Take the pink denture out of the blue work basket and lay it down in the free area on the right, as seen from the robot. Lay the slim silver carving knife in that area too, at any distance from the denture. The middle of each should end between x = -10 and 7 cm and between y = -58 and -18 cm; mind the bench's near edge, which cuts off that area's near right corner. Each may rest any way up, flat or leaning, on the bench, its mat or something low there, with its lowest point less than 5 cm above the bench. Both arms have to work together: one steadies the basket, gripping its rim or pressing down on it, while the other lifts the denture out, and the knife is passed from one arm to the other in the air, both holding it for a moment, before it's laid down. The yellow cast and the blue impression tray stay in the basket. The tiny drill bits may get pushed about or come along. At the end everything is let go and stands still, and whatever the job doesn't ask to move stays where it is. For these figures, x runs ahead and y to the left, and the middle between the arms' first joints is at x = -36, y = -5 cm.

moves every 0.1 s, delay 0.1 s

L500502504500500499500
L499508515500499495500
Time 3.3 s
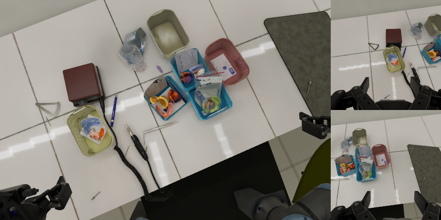C582 R597661273486588546596501528088 L423661227486588546597503525088

L499517532500499490500
L501530553500498484500
L507545574499497477500
L517562593497495472500
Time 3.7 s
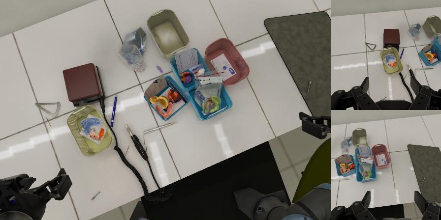C582 R597661273486588546596501528088 L423665234492589546597495525088

L532581608494494467500
L530568587494495474500
L546582592491494473500
L563596592487494472500
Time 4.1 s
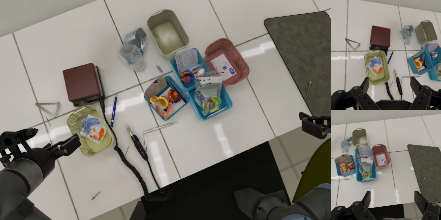C582 R597661273486588546596501528088 L428681256512590542592474530088

L555579573489495478500
L573595574485494476500
L557571552489496483500
L573587553485495481500
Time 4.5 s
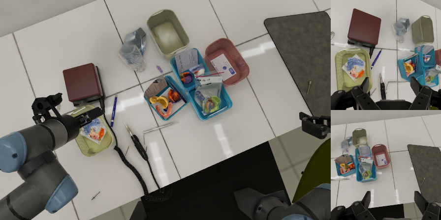C582 R597661273486588546596501528088 L442702276529589534583459537088

L588599549482495481500
L573581538485496485500
L583589533483496485500
L583587524483496487500
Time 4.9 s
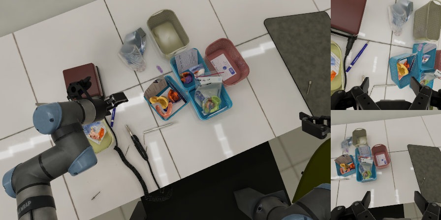C582 R597661273486588546596501528088 L460723287541588524575453546088

L580582518483496489500
L566568511486497491500
L546546506490498494500
L528528503494498497500
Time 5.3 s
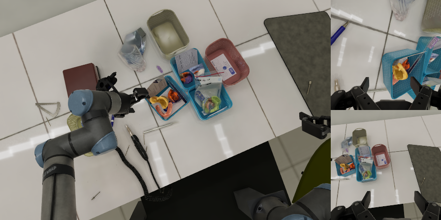C582 R597661273486588546596501528088 L480743292549586513569453555088

L515514502497499498500
L507507501
L503503501
L501501501
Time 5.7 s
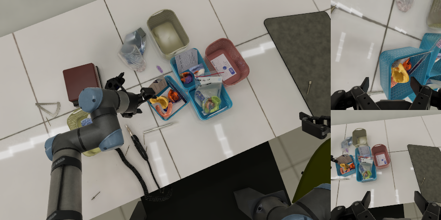C582 R597661273486588546596501528088 L484747292550586511567453557088

hold
R496502502
R484507509497498500500
R466515519493497499500
R443527529488494499500
R419539538484493498500
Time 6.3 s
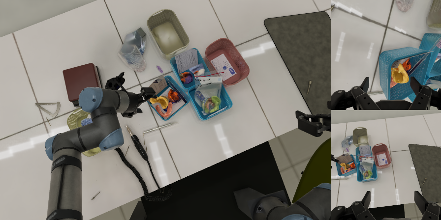C582 R594662275486589544596501529088 L484747292550586511567453557088

R398556544480491497500
R415548535484493498500
R403561535481492497500
R392576531479492496500
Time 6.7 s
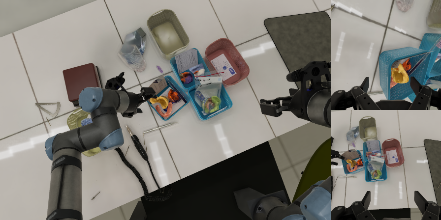C582 R574673285485594530594504534088 L484747292550586511567453557088

R412564524483493496500
R400581520481493495500
R393595514479493494500
R414579509483494495500
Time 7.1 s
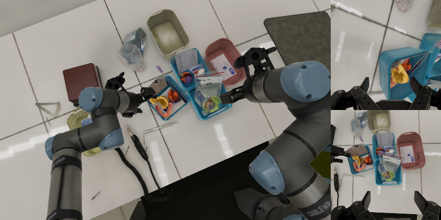C582 R551690292487598514592507539088 L484747292550586511567453557088

R408593503482494494500
R409602496481494493500
R428582495485496494500
R429588490485496494500
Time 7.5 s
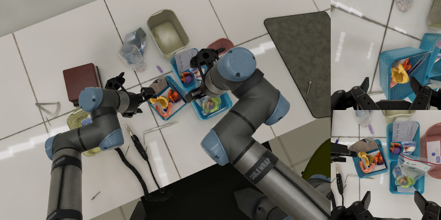C582 R529712293491600498590509543088 L484747292550586511567453557088

R436586486486496494500
R443582484487496494500
R455568486490497495500
R469547489493498496500
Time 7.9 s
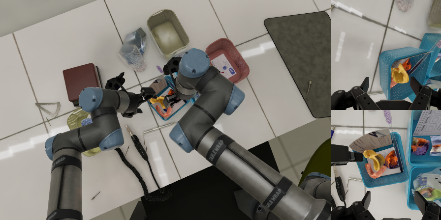C582 R513732291497599486589510545088 L484747292550586511567453557088

R482528493496499498500
R490515496
R495507498
R497503499
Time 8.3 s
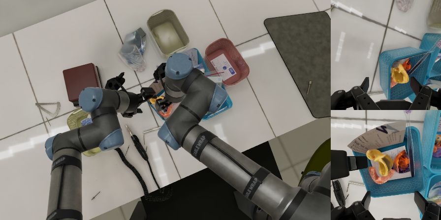C582 R508741289499598481589509545088 L484747292550586511567453557088

R498502500
hold
hold
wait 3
R499505499500500500460 L500501500500500500460
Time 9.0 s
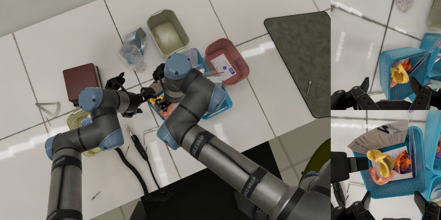C582 R507742289499598481589510545088 L484747292550586511567453557088

R499511499500500500460 L500501500500500500460
R498517498500500500460 L500501501500500500460
R499522497
R499523497500500500466 L500501501500500500460
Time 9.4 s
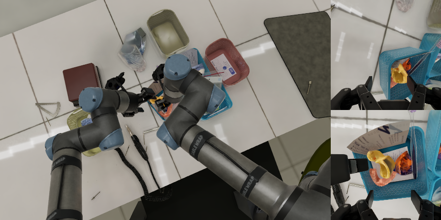C582 R507743289499598481589510545070 L484747292550586511567453557069

R499523497500500500480 L500502501500500500460
R499522497500500499495 L500502501500500500460
R500520497 L500502501500500500460
R500518497 L500502501500500500461
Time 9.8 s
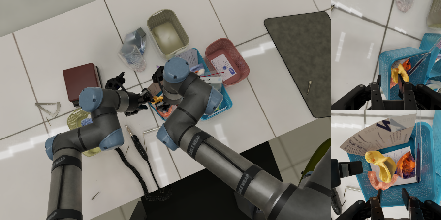C582 R506749288499598481589510545044 L484747293550586511567453557033

R500517497 L500502501500500500474
R500513498 L500501500500500500488
R500511499500502500500 L500501500500500500492
R500510501500505499500 L500501500500500500495
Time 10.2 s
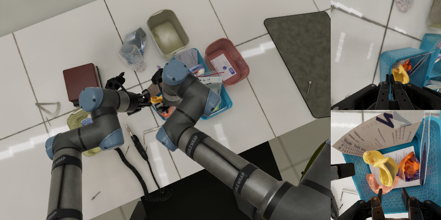C582 R506753288499598481589509545043 L484747293550586511567453557006

R500510502500506499500 L500501500500500500495
R501509503500507498500 L500501500500500500495
R501509504500507498500
R501508504500507498500
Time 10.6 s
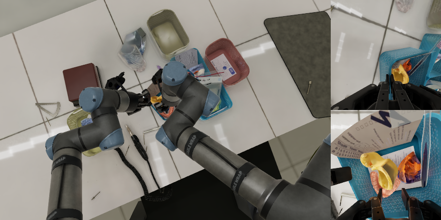C582 R505754288499598481591509541043 L484747293550586511567453557006

R501506504500506499500
R500505503500506499500
R500505502500505499500
R500505502500505499500
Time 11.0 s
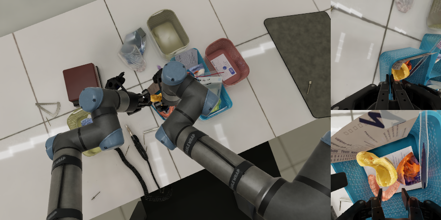C582 R505756289499598481593508537043 L484747293550586511567453557006

R500505502500504499500
R500505501500504499500
R500504501500504500500
R500504501500504500500
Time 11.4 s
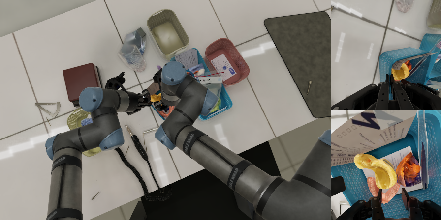C582 R505757289499598481594507533043 L484747293550586511567453557006

R501504501500504500500
R501505501499504499500
R502505500499504499500
R502505500499504499500
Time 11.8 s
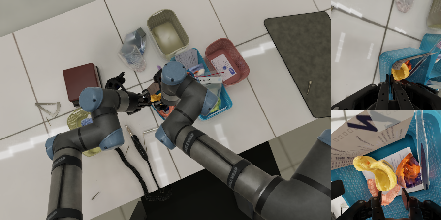C582 R505758289499598481595507530043 L484747293550586511567453557006

R501505501500503499500
R501504501500503499500
R500504501
R501503501
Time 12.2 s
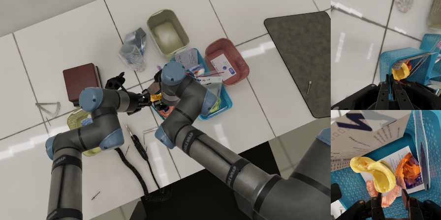C582 R505759289499598481596506528043 L484747293550586511567453557006

R501502501
hold
hold
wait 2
R500500500500501500460
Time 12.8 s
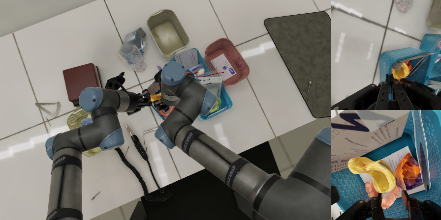C582 R505760289499598481596506527043 L484747293550586511567453557006

R500500500500501500460
R500500500500504500460
R501500500500506500490
R502500501500510500467
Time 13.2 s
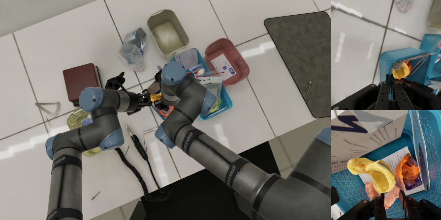C582 R505760290499598481597506525026 L484747293550586511567453557006

R502499500500512500480
R502493500500510500481
R502487500500507500481
R502481500500504500483
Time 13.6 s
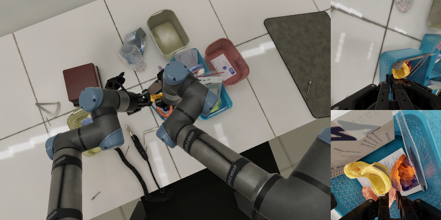C582 R505760290498598481598505517017 L484747293550586511567453557006

R502477500500502500483
R501475500500501500483
R500474501
R500474502
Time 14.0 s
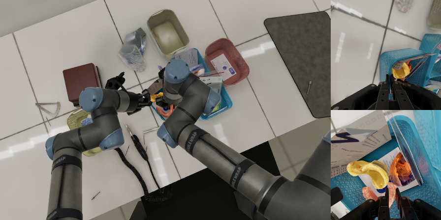C582 R506755290498598481599505515017 L484747293550586512567453557006

R500474503
R500473503
R500473503
R500473503
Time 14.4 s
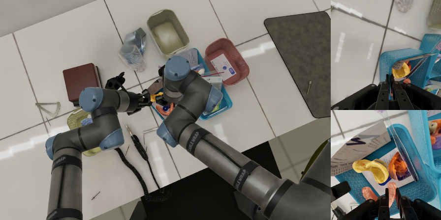C582 R506750291498598481599505514017 L484747293550586512567453557006

R500473503
R500478502
R502479502
R504479501
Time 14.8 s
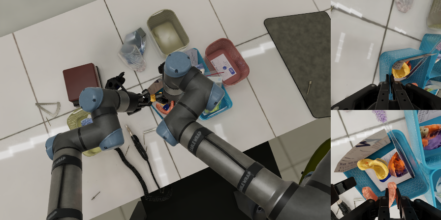C582 R506744292498598481599505514017 L484747293550586512567453557006

R506477500
R507475500
R507474500
R507474500
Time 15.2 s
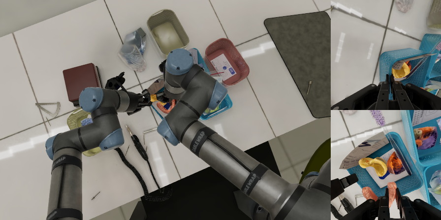C582 R507739292498598481599505514017 L484747293550586512567453557006

R506479500
R504485500
R502490500
R501494500
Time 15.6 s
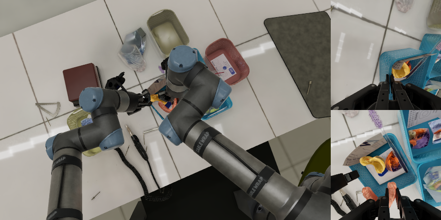C582 R509735292498598481599505514017 L484747293550586512567453557006

R500496500
R500497499
R500497499
R500498499
hold
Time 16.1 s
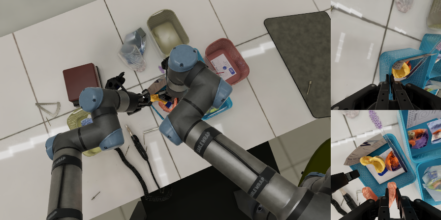C582 R509734292498598481599505514017 L484747293550586512567453557006

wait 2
R507499499
R525500498499501501490
R553503495499503501490
R584506490498505502490
R612511481498506502490
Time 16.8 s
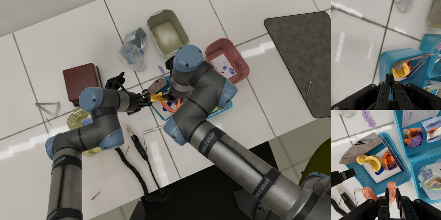C582 R514733292497598481599506513017 L484747293550586512567453557006

R634516469498507503490
R608514472498506502490
R614519461498506502490
R615523451498506503490
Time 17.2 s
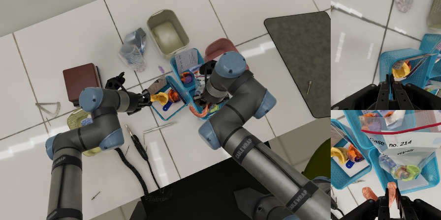C582 R542736286494598480599508508017 L484747293550586511567453557006

R591519458499505502490
R593523450499505502490
R587524447499505502490
R580525447499505502490
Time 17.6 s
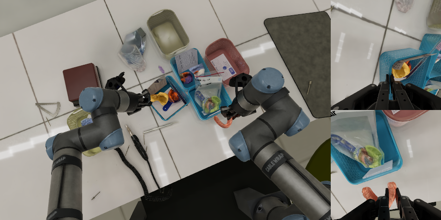C582 R566741276491597479599510504017 L484747293550586511567453557006

R565521454499504502490
R544515467499503501490
R526510479
R513505489
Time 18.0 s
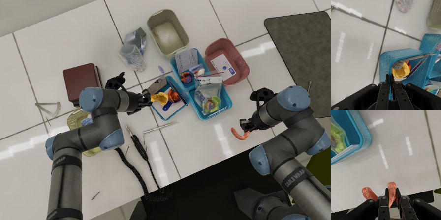C582 R582746265489597479599511500017 L484747293550586511567453557006

R506503494
R503502497
R501501498
hold
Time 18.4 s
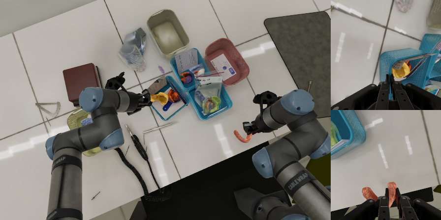C582 R584747263489597479599511499017 L484747293550586511567453557006

R500506499 L498495499499500500533
R500512499 L495490498499500500533
R500517499 L492485497499500500533
R500521499 L489480497500500500533
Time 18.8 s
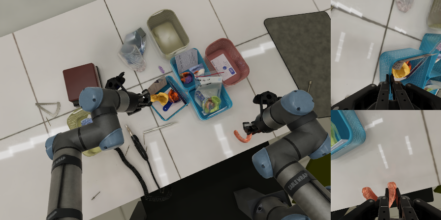C582 R584748263489597479599511499017 L484747293550586511567453557011

R500522499 L487477498501500500523
R501518499 L489481499501500500508
R501516499 L492482498
R501514499 L496482496
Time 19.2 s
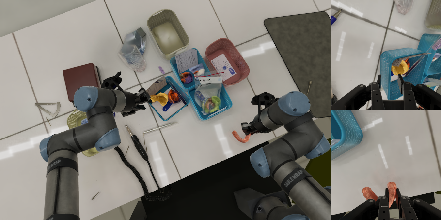C582 R584752263489597479599511499017 L481743292551586510567453557039

R501512499 L498482495
R500511499 L499482494
R500510499 L500483494
R500510499 L500485494
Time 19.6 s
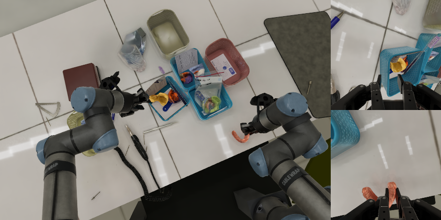C582 R585755263489597479599511499017 L481740291551586511567453557039

R500509499 L500486495
R500508499 L500487495
R500507499 L500488496
R500507499 L500489496
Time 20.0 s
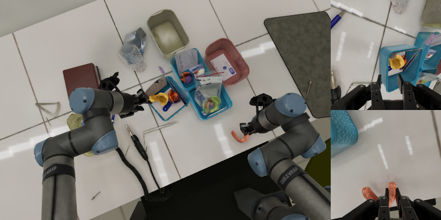C582 R585757263489597479599511499017 L481737289551586511567453557039

R500506499 L500490496
R500506499 L500491496
R501506499 L500491497
R501505499 L500492497
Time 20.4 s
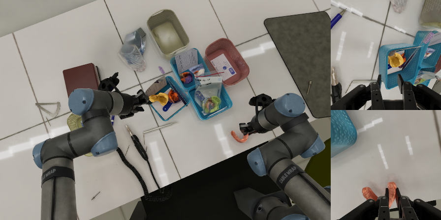C582 R584758263489597479599511499017 L481735288551586511567453557039

R501505499 L500492498
R500504499 L500493498
R500504499 L500493498
R500504498 L500494498
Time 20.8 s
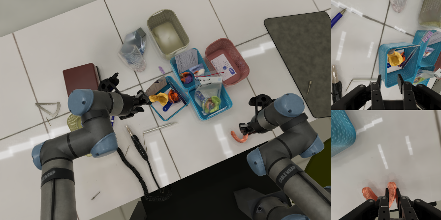C582 R585759263489597479599511499017 L481734288551586511567453557039

R500504498 L500494498
R500504498 L500494498
R500504499 L499494498
R500504499 L499494498
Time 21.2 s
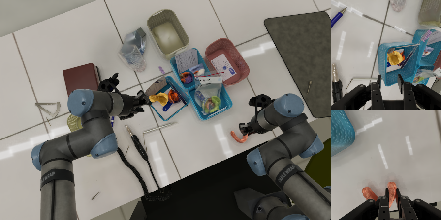C582 R585759263489597479599511499017 L481733287551586511567453557039

R500504499 L499493498
R500504499 L500493498
R500504499 L500494498
R500503499 L500495499
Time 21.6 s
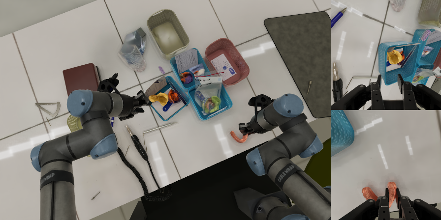C582 R585760263489597479599511499017 L481732287551586511567453557039

R500502499 L499496499
R500502498 L499496500
R500501498 L499497500
R500501498 L499497500
R500501499 L499497500
L499497500
L499497500
L499497500
L500498500
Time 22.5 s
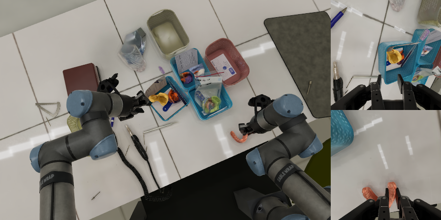C582 R585760263489597479599511499017 L481731286551586511567453557039

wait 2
L500501500500501501500
L501503499501503502500
L502506497503508503500
L503510494505513505500
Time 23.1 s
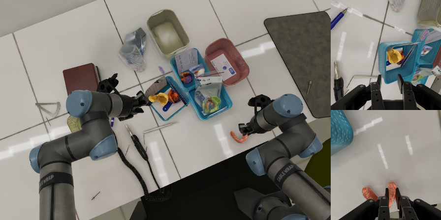C582 R585761263489597478599511499017 L481731286550586511568453556039

L504515492507519508500
L505519489509524510500
L506522487511529512500
L506525484512534513500
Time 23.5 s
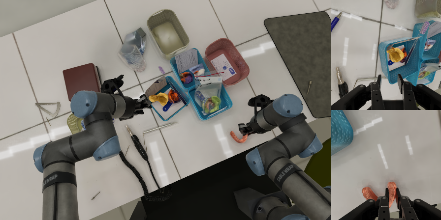C582 R584761263489597478599511499017 L482733285546588509578455544039

L506527483513539514500
L505528481513543515500
L505529480513546516500
L504529479513548516500
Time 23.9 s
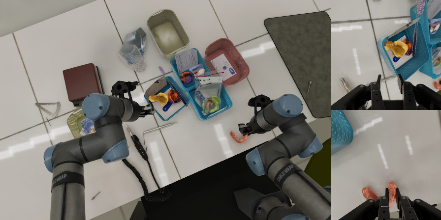C582 R585761263489597478599511499017 L483739281538592506591461513039

L504529479512550516500
L503528479511551516500
L502527479510552516500
L501526479509552516500
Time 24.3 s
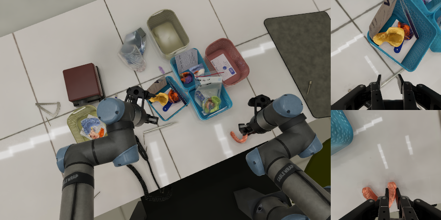C582 R585761263489597478599511499017 L484746276527596502592475471039

L501524480508551515500
L500522481506550514500
L500520482505547514500
L499518483504544513500
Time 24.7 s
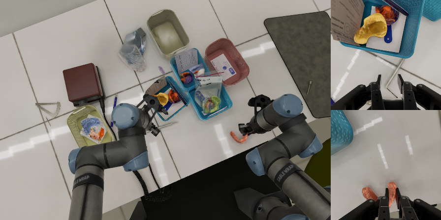C582 R585761263489597478599511499017 L484751271515599501574489433039

L499516485503540512500
L499514486502535510500
L499512489501530508500
L499510491500524507500
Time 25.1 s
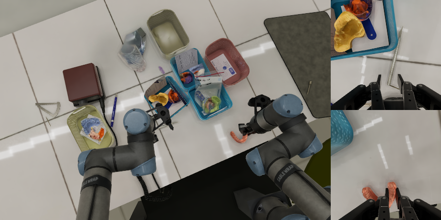C582 R585761263489597478599511499017 L483755267505600500548498412039

L499507493500517505500
L500505495500511503500
L500504497500506502500
L501503498500503501500
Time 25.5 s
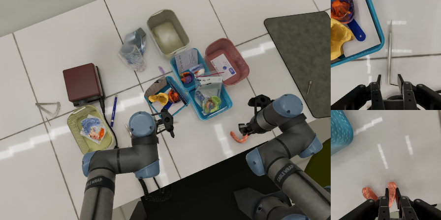C582 R585761263489597478599511499017 L483756266501600500533500406039

L501502499
L501502500
hold
hold
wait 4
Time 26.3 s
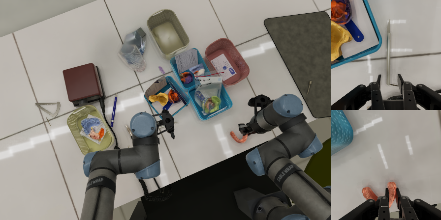C582 R585761263489597478599511499017 L483757265500600500531500405039

hold
hold
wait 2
R500500500500500500517 L500502501
R500499500500500500517 L501504502
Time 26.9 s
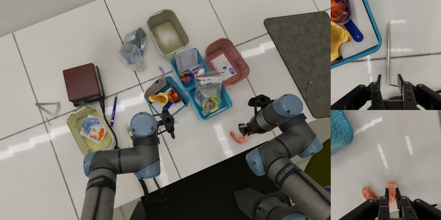C582 R585761263489597478599511499017 L483757265500600500531500405039

R500499500500500500517 L501504502500501500500
R500497500500500500517 L501505502
R500495500500500500516 L501505501
R500494500 L500505501
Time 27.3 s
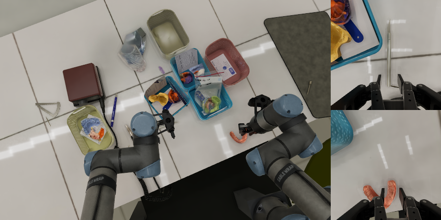C582 R585760262489597478599511499034 L483758266500600500531500405039

R500493500 L500505500
R500493500 L500505500
R500493501 L500505499
R500494501 L500505499
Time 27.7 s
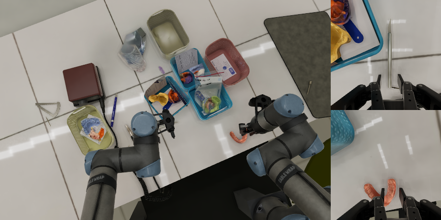C582 R585759262489597478599511499034 L483759266500600500530500405039

R500494501 L500505499
R500495501 L500504499
R500495501 L500504499
R500495501 L500504499
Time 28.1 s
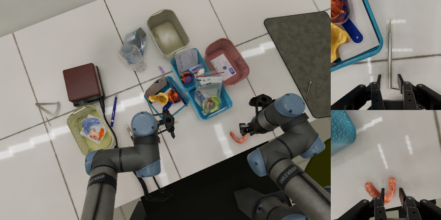C582 R585758262489597478599511499034 L483760266500600500530500405039

R500495501 L500504499
R500495501 L500504499
R500495501 L500504499
R500495501 L500504499
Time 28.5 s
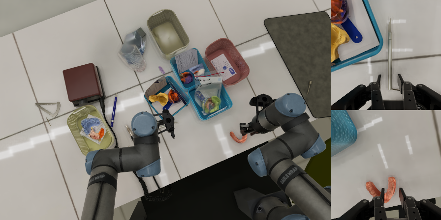C582 R585757262489597478599511499034 L483761266500600500530500405039

R500495500 L500504499
R500495500 L500504499
R500496500 L500503499
R499497501 L500502499
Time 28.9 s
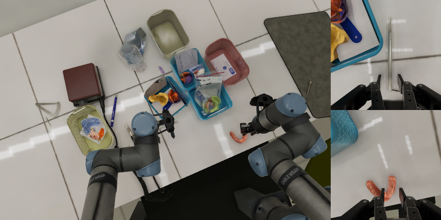C582 R585756262489597478599511499034 L483761266500600500530500405039

hold
hold
hold
R500500501501500501536 L500501499500500500462
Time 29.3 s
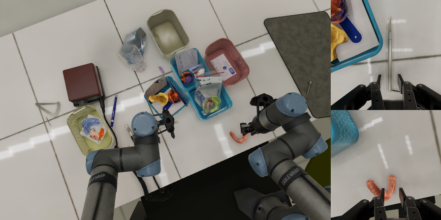C582 R585755262489597478599511499034 L483762266500600500530500405039

R500500500501500501536 L500500499500500500462
R500500500501500501536 L500500500500500500462
R500500499500500500536
R501501499500500500526 L500500500500500500473
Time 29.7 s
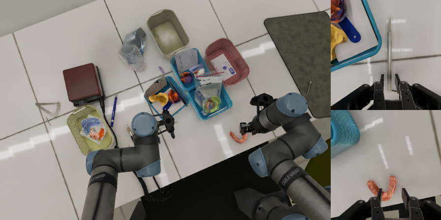C582 R584755263488597479599512499051 L483762266500600500530500405020

R501501499500500500511 L500500500500500500488
L500500500500500500492
L500500500500500500492
L500500500500500500492
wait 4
R500494500 L500495499
R499488500 L501491498
R499482500 L501486497
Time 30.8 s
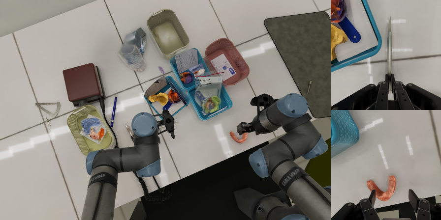C582 R585755262488597479599512499070 L483762266500600500530500405009

R498480501 L501484497
R497480501501502501500 L506484496498497498492
R496480501501503502500 L510486494496493497492
R495481501502504504500 L515487492495490495492
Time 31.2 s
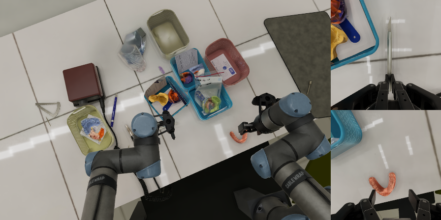C582 R585751262488597479599512499070 L484759265500600499531499405009

R495481501503505505500 L518488490494488494492
R495482502503506505500 L520488490493487493492
R494483501504506505500 L521488489493487493492
R494484501504506505500 L521488489493487493492
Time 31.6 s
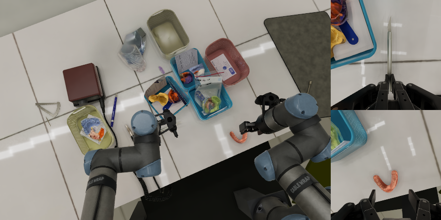C582 R584746263484597482599515496070 L488757262505600494539493408009

R493485501504506505500 L521488489493487493492
R493486501504506505500 L521488489492487493492
R492488500503506505500 L521488489492486493492
R491488500503506505500 L521488489492486493492
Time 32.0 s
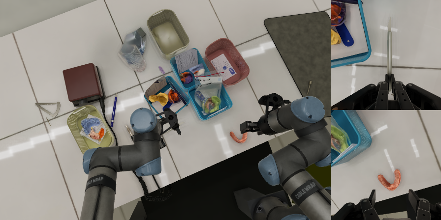C582 R582743263479597486598520491070 L493754259512599489548484414009

R491489500503506506500 L521488489492486493492
R490490500503506506500 L521488489493486493492
R490491500504506506500 L521488490493486493492
R489492501504507505500 L521488490493486493492
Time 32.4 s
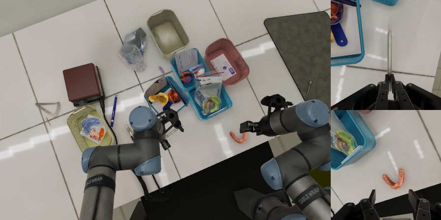C582 R580740263474596490596524487070 L498752256519597483556475421009

R489492501504507505500 L521488490492487493492
R488493501504506505500 L520488490492487493492
R487494500503506505500 L520488489492487493492
R486494500503506505500 L520488489492486493492
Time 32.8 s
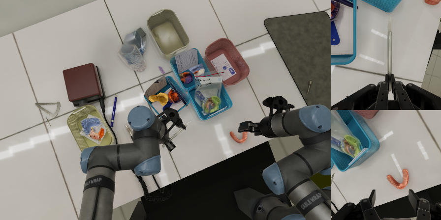C582 R578738263470595495594529483070 L503750253527594480563467430009

R486495500503506505500 L520488490493486493492
R489496500503504504500 L516490492495489495492
R489497500503504504500 L515491493495490495492
R489498500502504504500 L514492493495491495492
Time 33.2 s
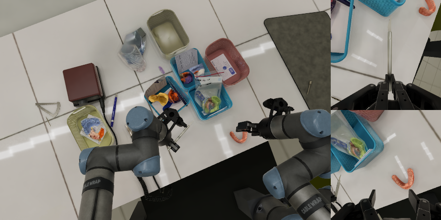C582 R575737263466594499592533479070 L507747251534591477568459439009

R489498500502504504500 L513492493495491495492
R489498500502504504500 L513492493495491495492
R489498500502503503500 L512493493495491496492
R490498500502503503500 L512493494495492496492
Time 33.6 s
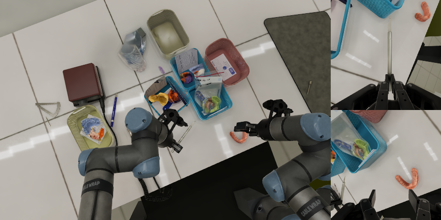C582 R572737263463593502590537476070 L511746249540588476571453447009

R491499500502503503500 L510494495496493497492
R492499500502503502500 L509494495497494497492
R492499500501502502500 L508495496497495497492
R493499500501502502500 L507495496497495497492
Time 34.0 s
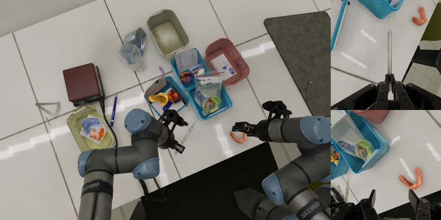C582 R570736263461592505589539475070 L513745248543587475572450452009

R493500500 L507495496498495498492
R493500500501502502500 L506495497498495498492
R494500500 L506496497498496498492
R494500500 L505496497498496498492
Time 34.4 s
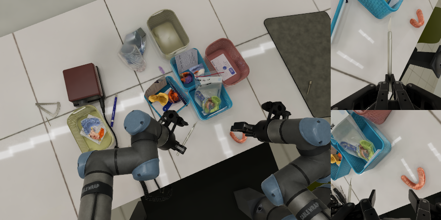C582 R569736264460591506588540474070 L515744246546585475573448456009

R495500500501501501500 L505496498498497498492
R495500500 L504496498498497499492
R496500500501501501500 L504497498499497499492
R496500500 L504497498499497499492
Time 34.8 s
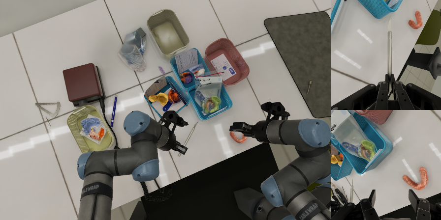C582 R568736264459591507587542473070 L516743246548584475573446459009

R496500500 L504497498499497499492
R496500500500501501500 L503497499499497499492
R496500500 L503497499499497499492
R496500500500501501500 L503497499
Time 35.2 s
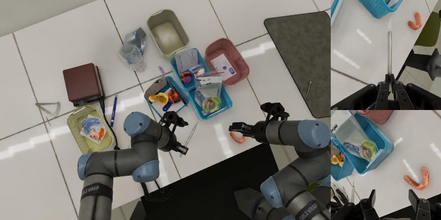C582 R567736264458590508586542473070 L517743245549583475574445461009

R496500499 L503497499499498499492
R496500499501501501500 L503497498499498498492
R496500499 L504497498499498498492
R496500500 L503497499
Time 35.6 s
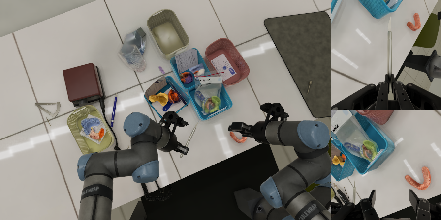C582 R566736264458590509586543472070 L518743245550583475574444463009

R497500500 L502497499
R498500500 L501498500
L500498500
hold
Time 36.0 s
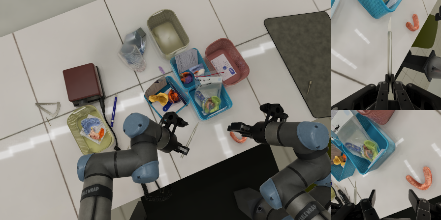C582 R566736264457590510586544472070 L518742245551582475573443464009

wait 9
R496501501500501500500
R484505503501502500500
R466509505503504501500
R446514506505506502500
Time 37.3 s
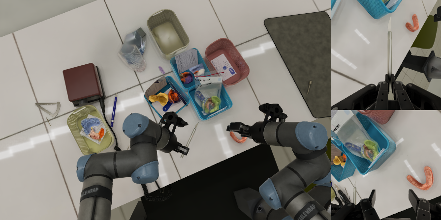C582 R564737264457590510585544472070 L518742245552582475574443464009

R427517503506508504500
R414517497507510506500
R407516489507510509500
R409512482506510511500
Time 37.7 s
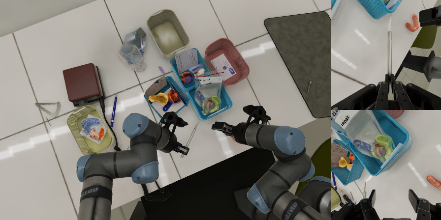C582 R549740265456588517583547469070 L518742245552582475574443464009

R420509479504509511500
R438505480503507510500
R459503485501505507500
R476502490501503504500
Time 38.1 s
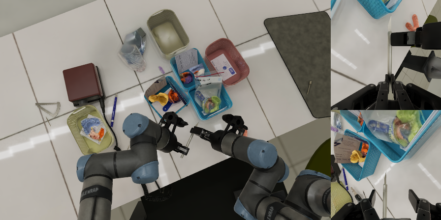C582 R529743261451583524576555465070 L518742245552582475574443464009

R488501495
R495501497
R498500499
hold
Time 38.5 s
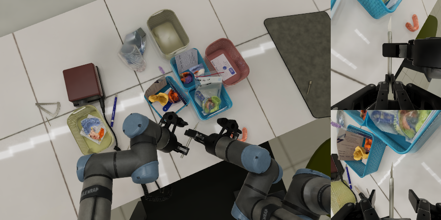C582 R525743260449582526574557464070 L518742245552582475574443464009

hold
hold
R500499499500500500460
R501498499500500500460
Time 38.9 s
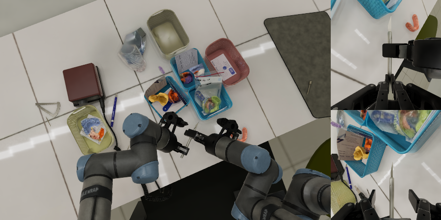C582 R525743260449582526574557464070 L518742245552582475574443464009

R501498499500500500460
hold
R501499500500500500460
R500500500500500500460
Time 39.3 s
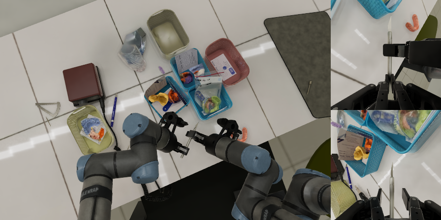C582 R525743259449582526574557464038 L518742245552582475574443464009

R500500500500500500470
R500500500500500500470
R500500500500500500476
R500500500500500500489
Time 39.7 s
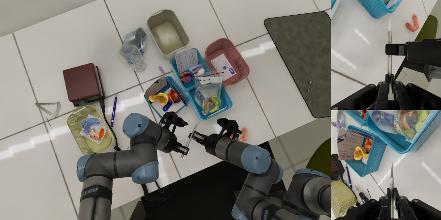C582 R525743259449582526574557464010 L518742245552582475574443464009

R500500500500500500492
R500500500500500500492
R500500500500500500492
hold
L500500500500499500532
L500499500500499500532
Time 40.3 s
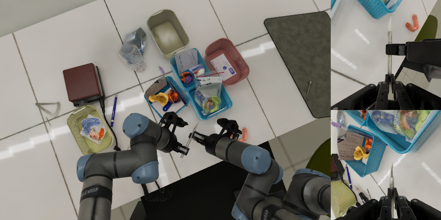C582 R525743259449582526574557464009 L518742245552582475573443464009

L497494502500499500532
L494489503500500500532
L491485505500500500523
L489481506500500500508
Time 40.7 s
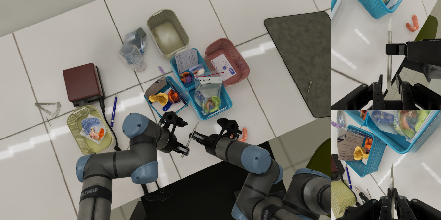C582 R525743259449582526574557464009 L518741245552582475574442464036

L487480506
L487479506
L488480506
L491485505
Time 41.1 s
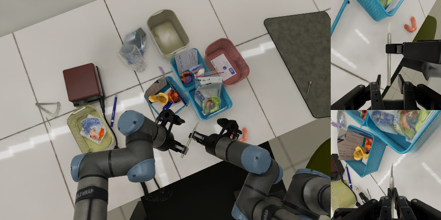C582 R525743259449582526574557464009 L515737246552582475574442464040

L494490503
L496494502
L498496501
L498498501
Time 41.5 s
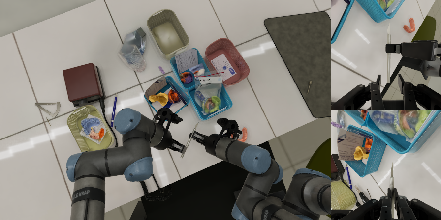C582 R525743259449582526574557464009 L514734247552582475574442465040

L499498501
hold
R506501498498500498492
R512502497497500496492
R518503495496500493492
R521504495496500492492
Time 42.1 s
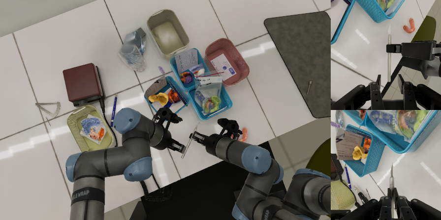C582 R527743259451584524575555463009 L513734247552582475574442464040

R523503495496500491492
R521503495496500492492
R522504496496500492492
R522505497496500492492
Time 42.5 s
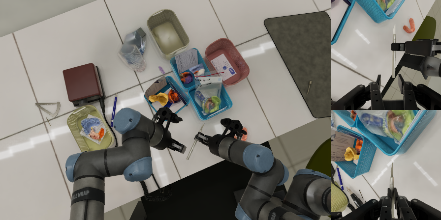C582 R531744257456587522578549462009 L513734247552582475574442464040

R523507498496500491492
R523507498496500491492
R523508498496500491492
R524508498496500491492
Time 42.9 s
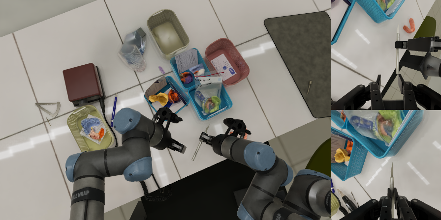C582 R537746257463591519582542460009 L513734247552582475574442464040

R521507498496500492492
R521508499496500492492
R520509500496500491492
R521511500496500491492
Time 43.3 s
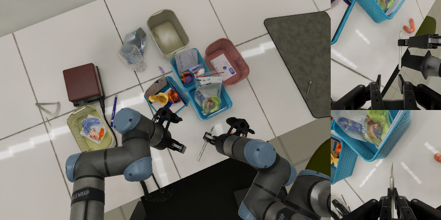C582 R542748256469594515584534459009 L513734247552582475574442464040

R521512501495500491492
R521512501496500491492
R520512501496500491492
R517510501496500492492
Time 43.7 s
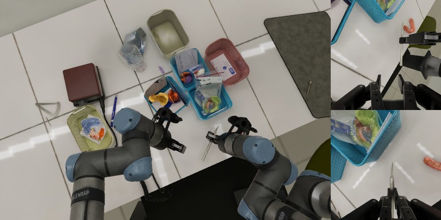C582 R547751256476596512587526458009 L513734247552582475574442464040

R515511501496500492492
R513511501496500492492
R512511501496500492492
R510511501496500492492
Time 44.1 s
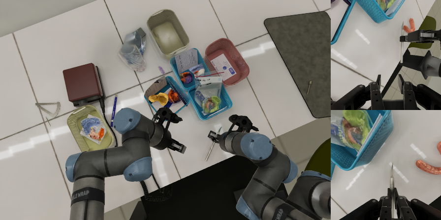C582 R551753256483598508588519457009 L513734247552582475574443464040

R509511501497500492492
R508510501497500493492
R508509501497500494492
R507508501497500494492
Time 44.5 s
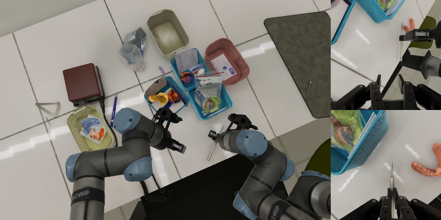C582 R553756256489599505589512457009 L513734247552582475574443464040

R506507501498500495492
R505506501498500496492
R504506501498500496492
R503505501499500497492
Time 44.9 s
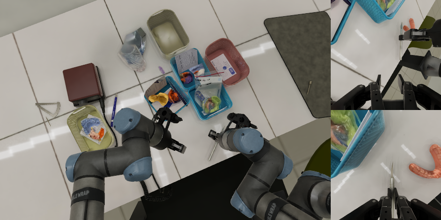C582 R555758256493600503590507456009 L513734247552582475574443464040

R502505501499500497492
R501505501
R501505501499500498492
R501505500
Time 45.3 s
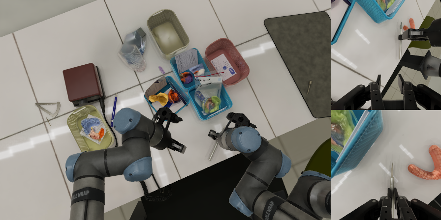C582 R555759256496600502590505456009 L513734247552582475574443464040

R500504500499500498492
R500504500
R500504501499500498492
R500504501
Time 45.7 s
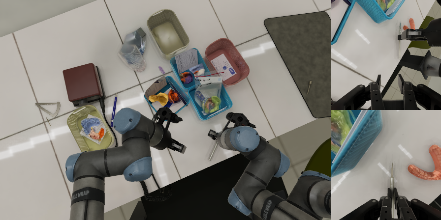C582 R556760256497600502590503456009 L513734247552582475574443464040

R500504501499500498492
R501504501
R501504501499500498492
R501504501
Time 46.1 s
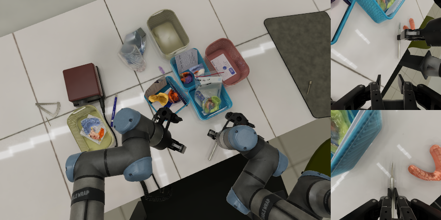C582 R556761256498600501590502456009 L513734247552582475574443464040

R500503501
R500502501
hold
hold
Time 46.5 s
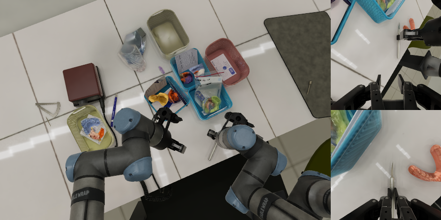C582 R556762256499600500590501456009 L513734247552582475574443464040

hold
R500500500500500499525
R500499500500500499525
R500493500500500499525
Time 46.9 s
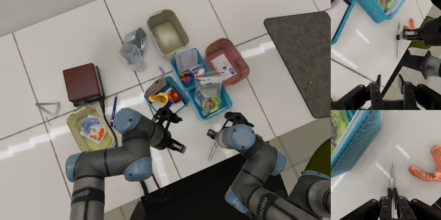C582 R556762256500600500590500456009 L513734247552582475574443464040

R500487499500500500525
R500481499500499500519
R499477499
R499475500
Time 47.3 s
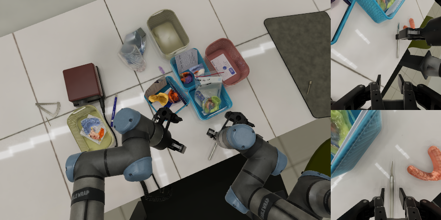C582 R556760256501600500590499456033 L513734247552582475574443464040

R499475500
R499474500
R500474500
R500479499
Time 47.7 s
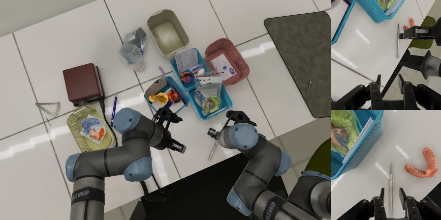C582 R556754256501600500590499457034 L513734247552582475574443464040

R500485499
R500491499
R499495499
R499497500
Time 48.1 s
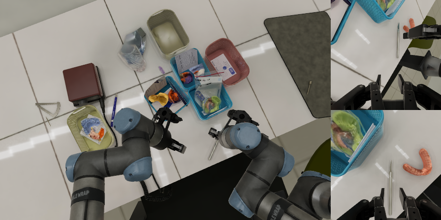C582 R556750256501600500590499457034 L513734247552582475574443464040

hold
hold
hold
hold
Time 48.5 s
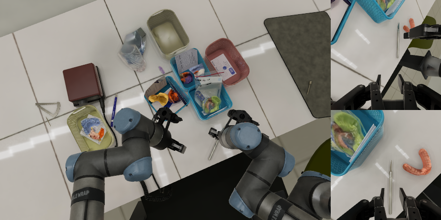C582 R556749256501600500590500457034 L513734247552582475574443464040

hold
hold
hold
hold
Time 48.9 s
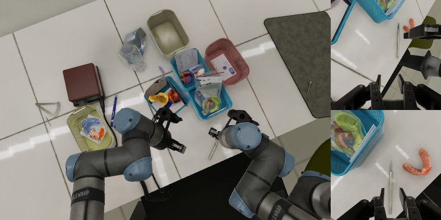C582 R556749256500600500590500457034 L513734247552582475574443464040

hold
hold
hold
hold
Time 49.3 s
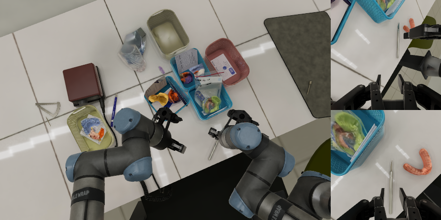C582 R556749256500600500590500457034 L513734247552582475574443464040

hold
hold
hold
hold
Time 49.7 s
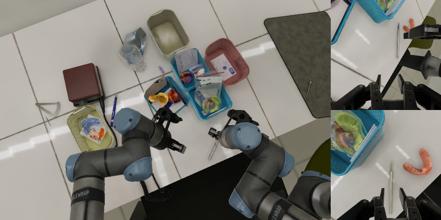C582 R556749256500600500590500457034 L513734247552582475574443464040

done
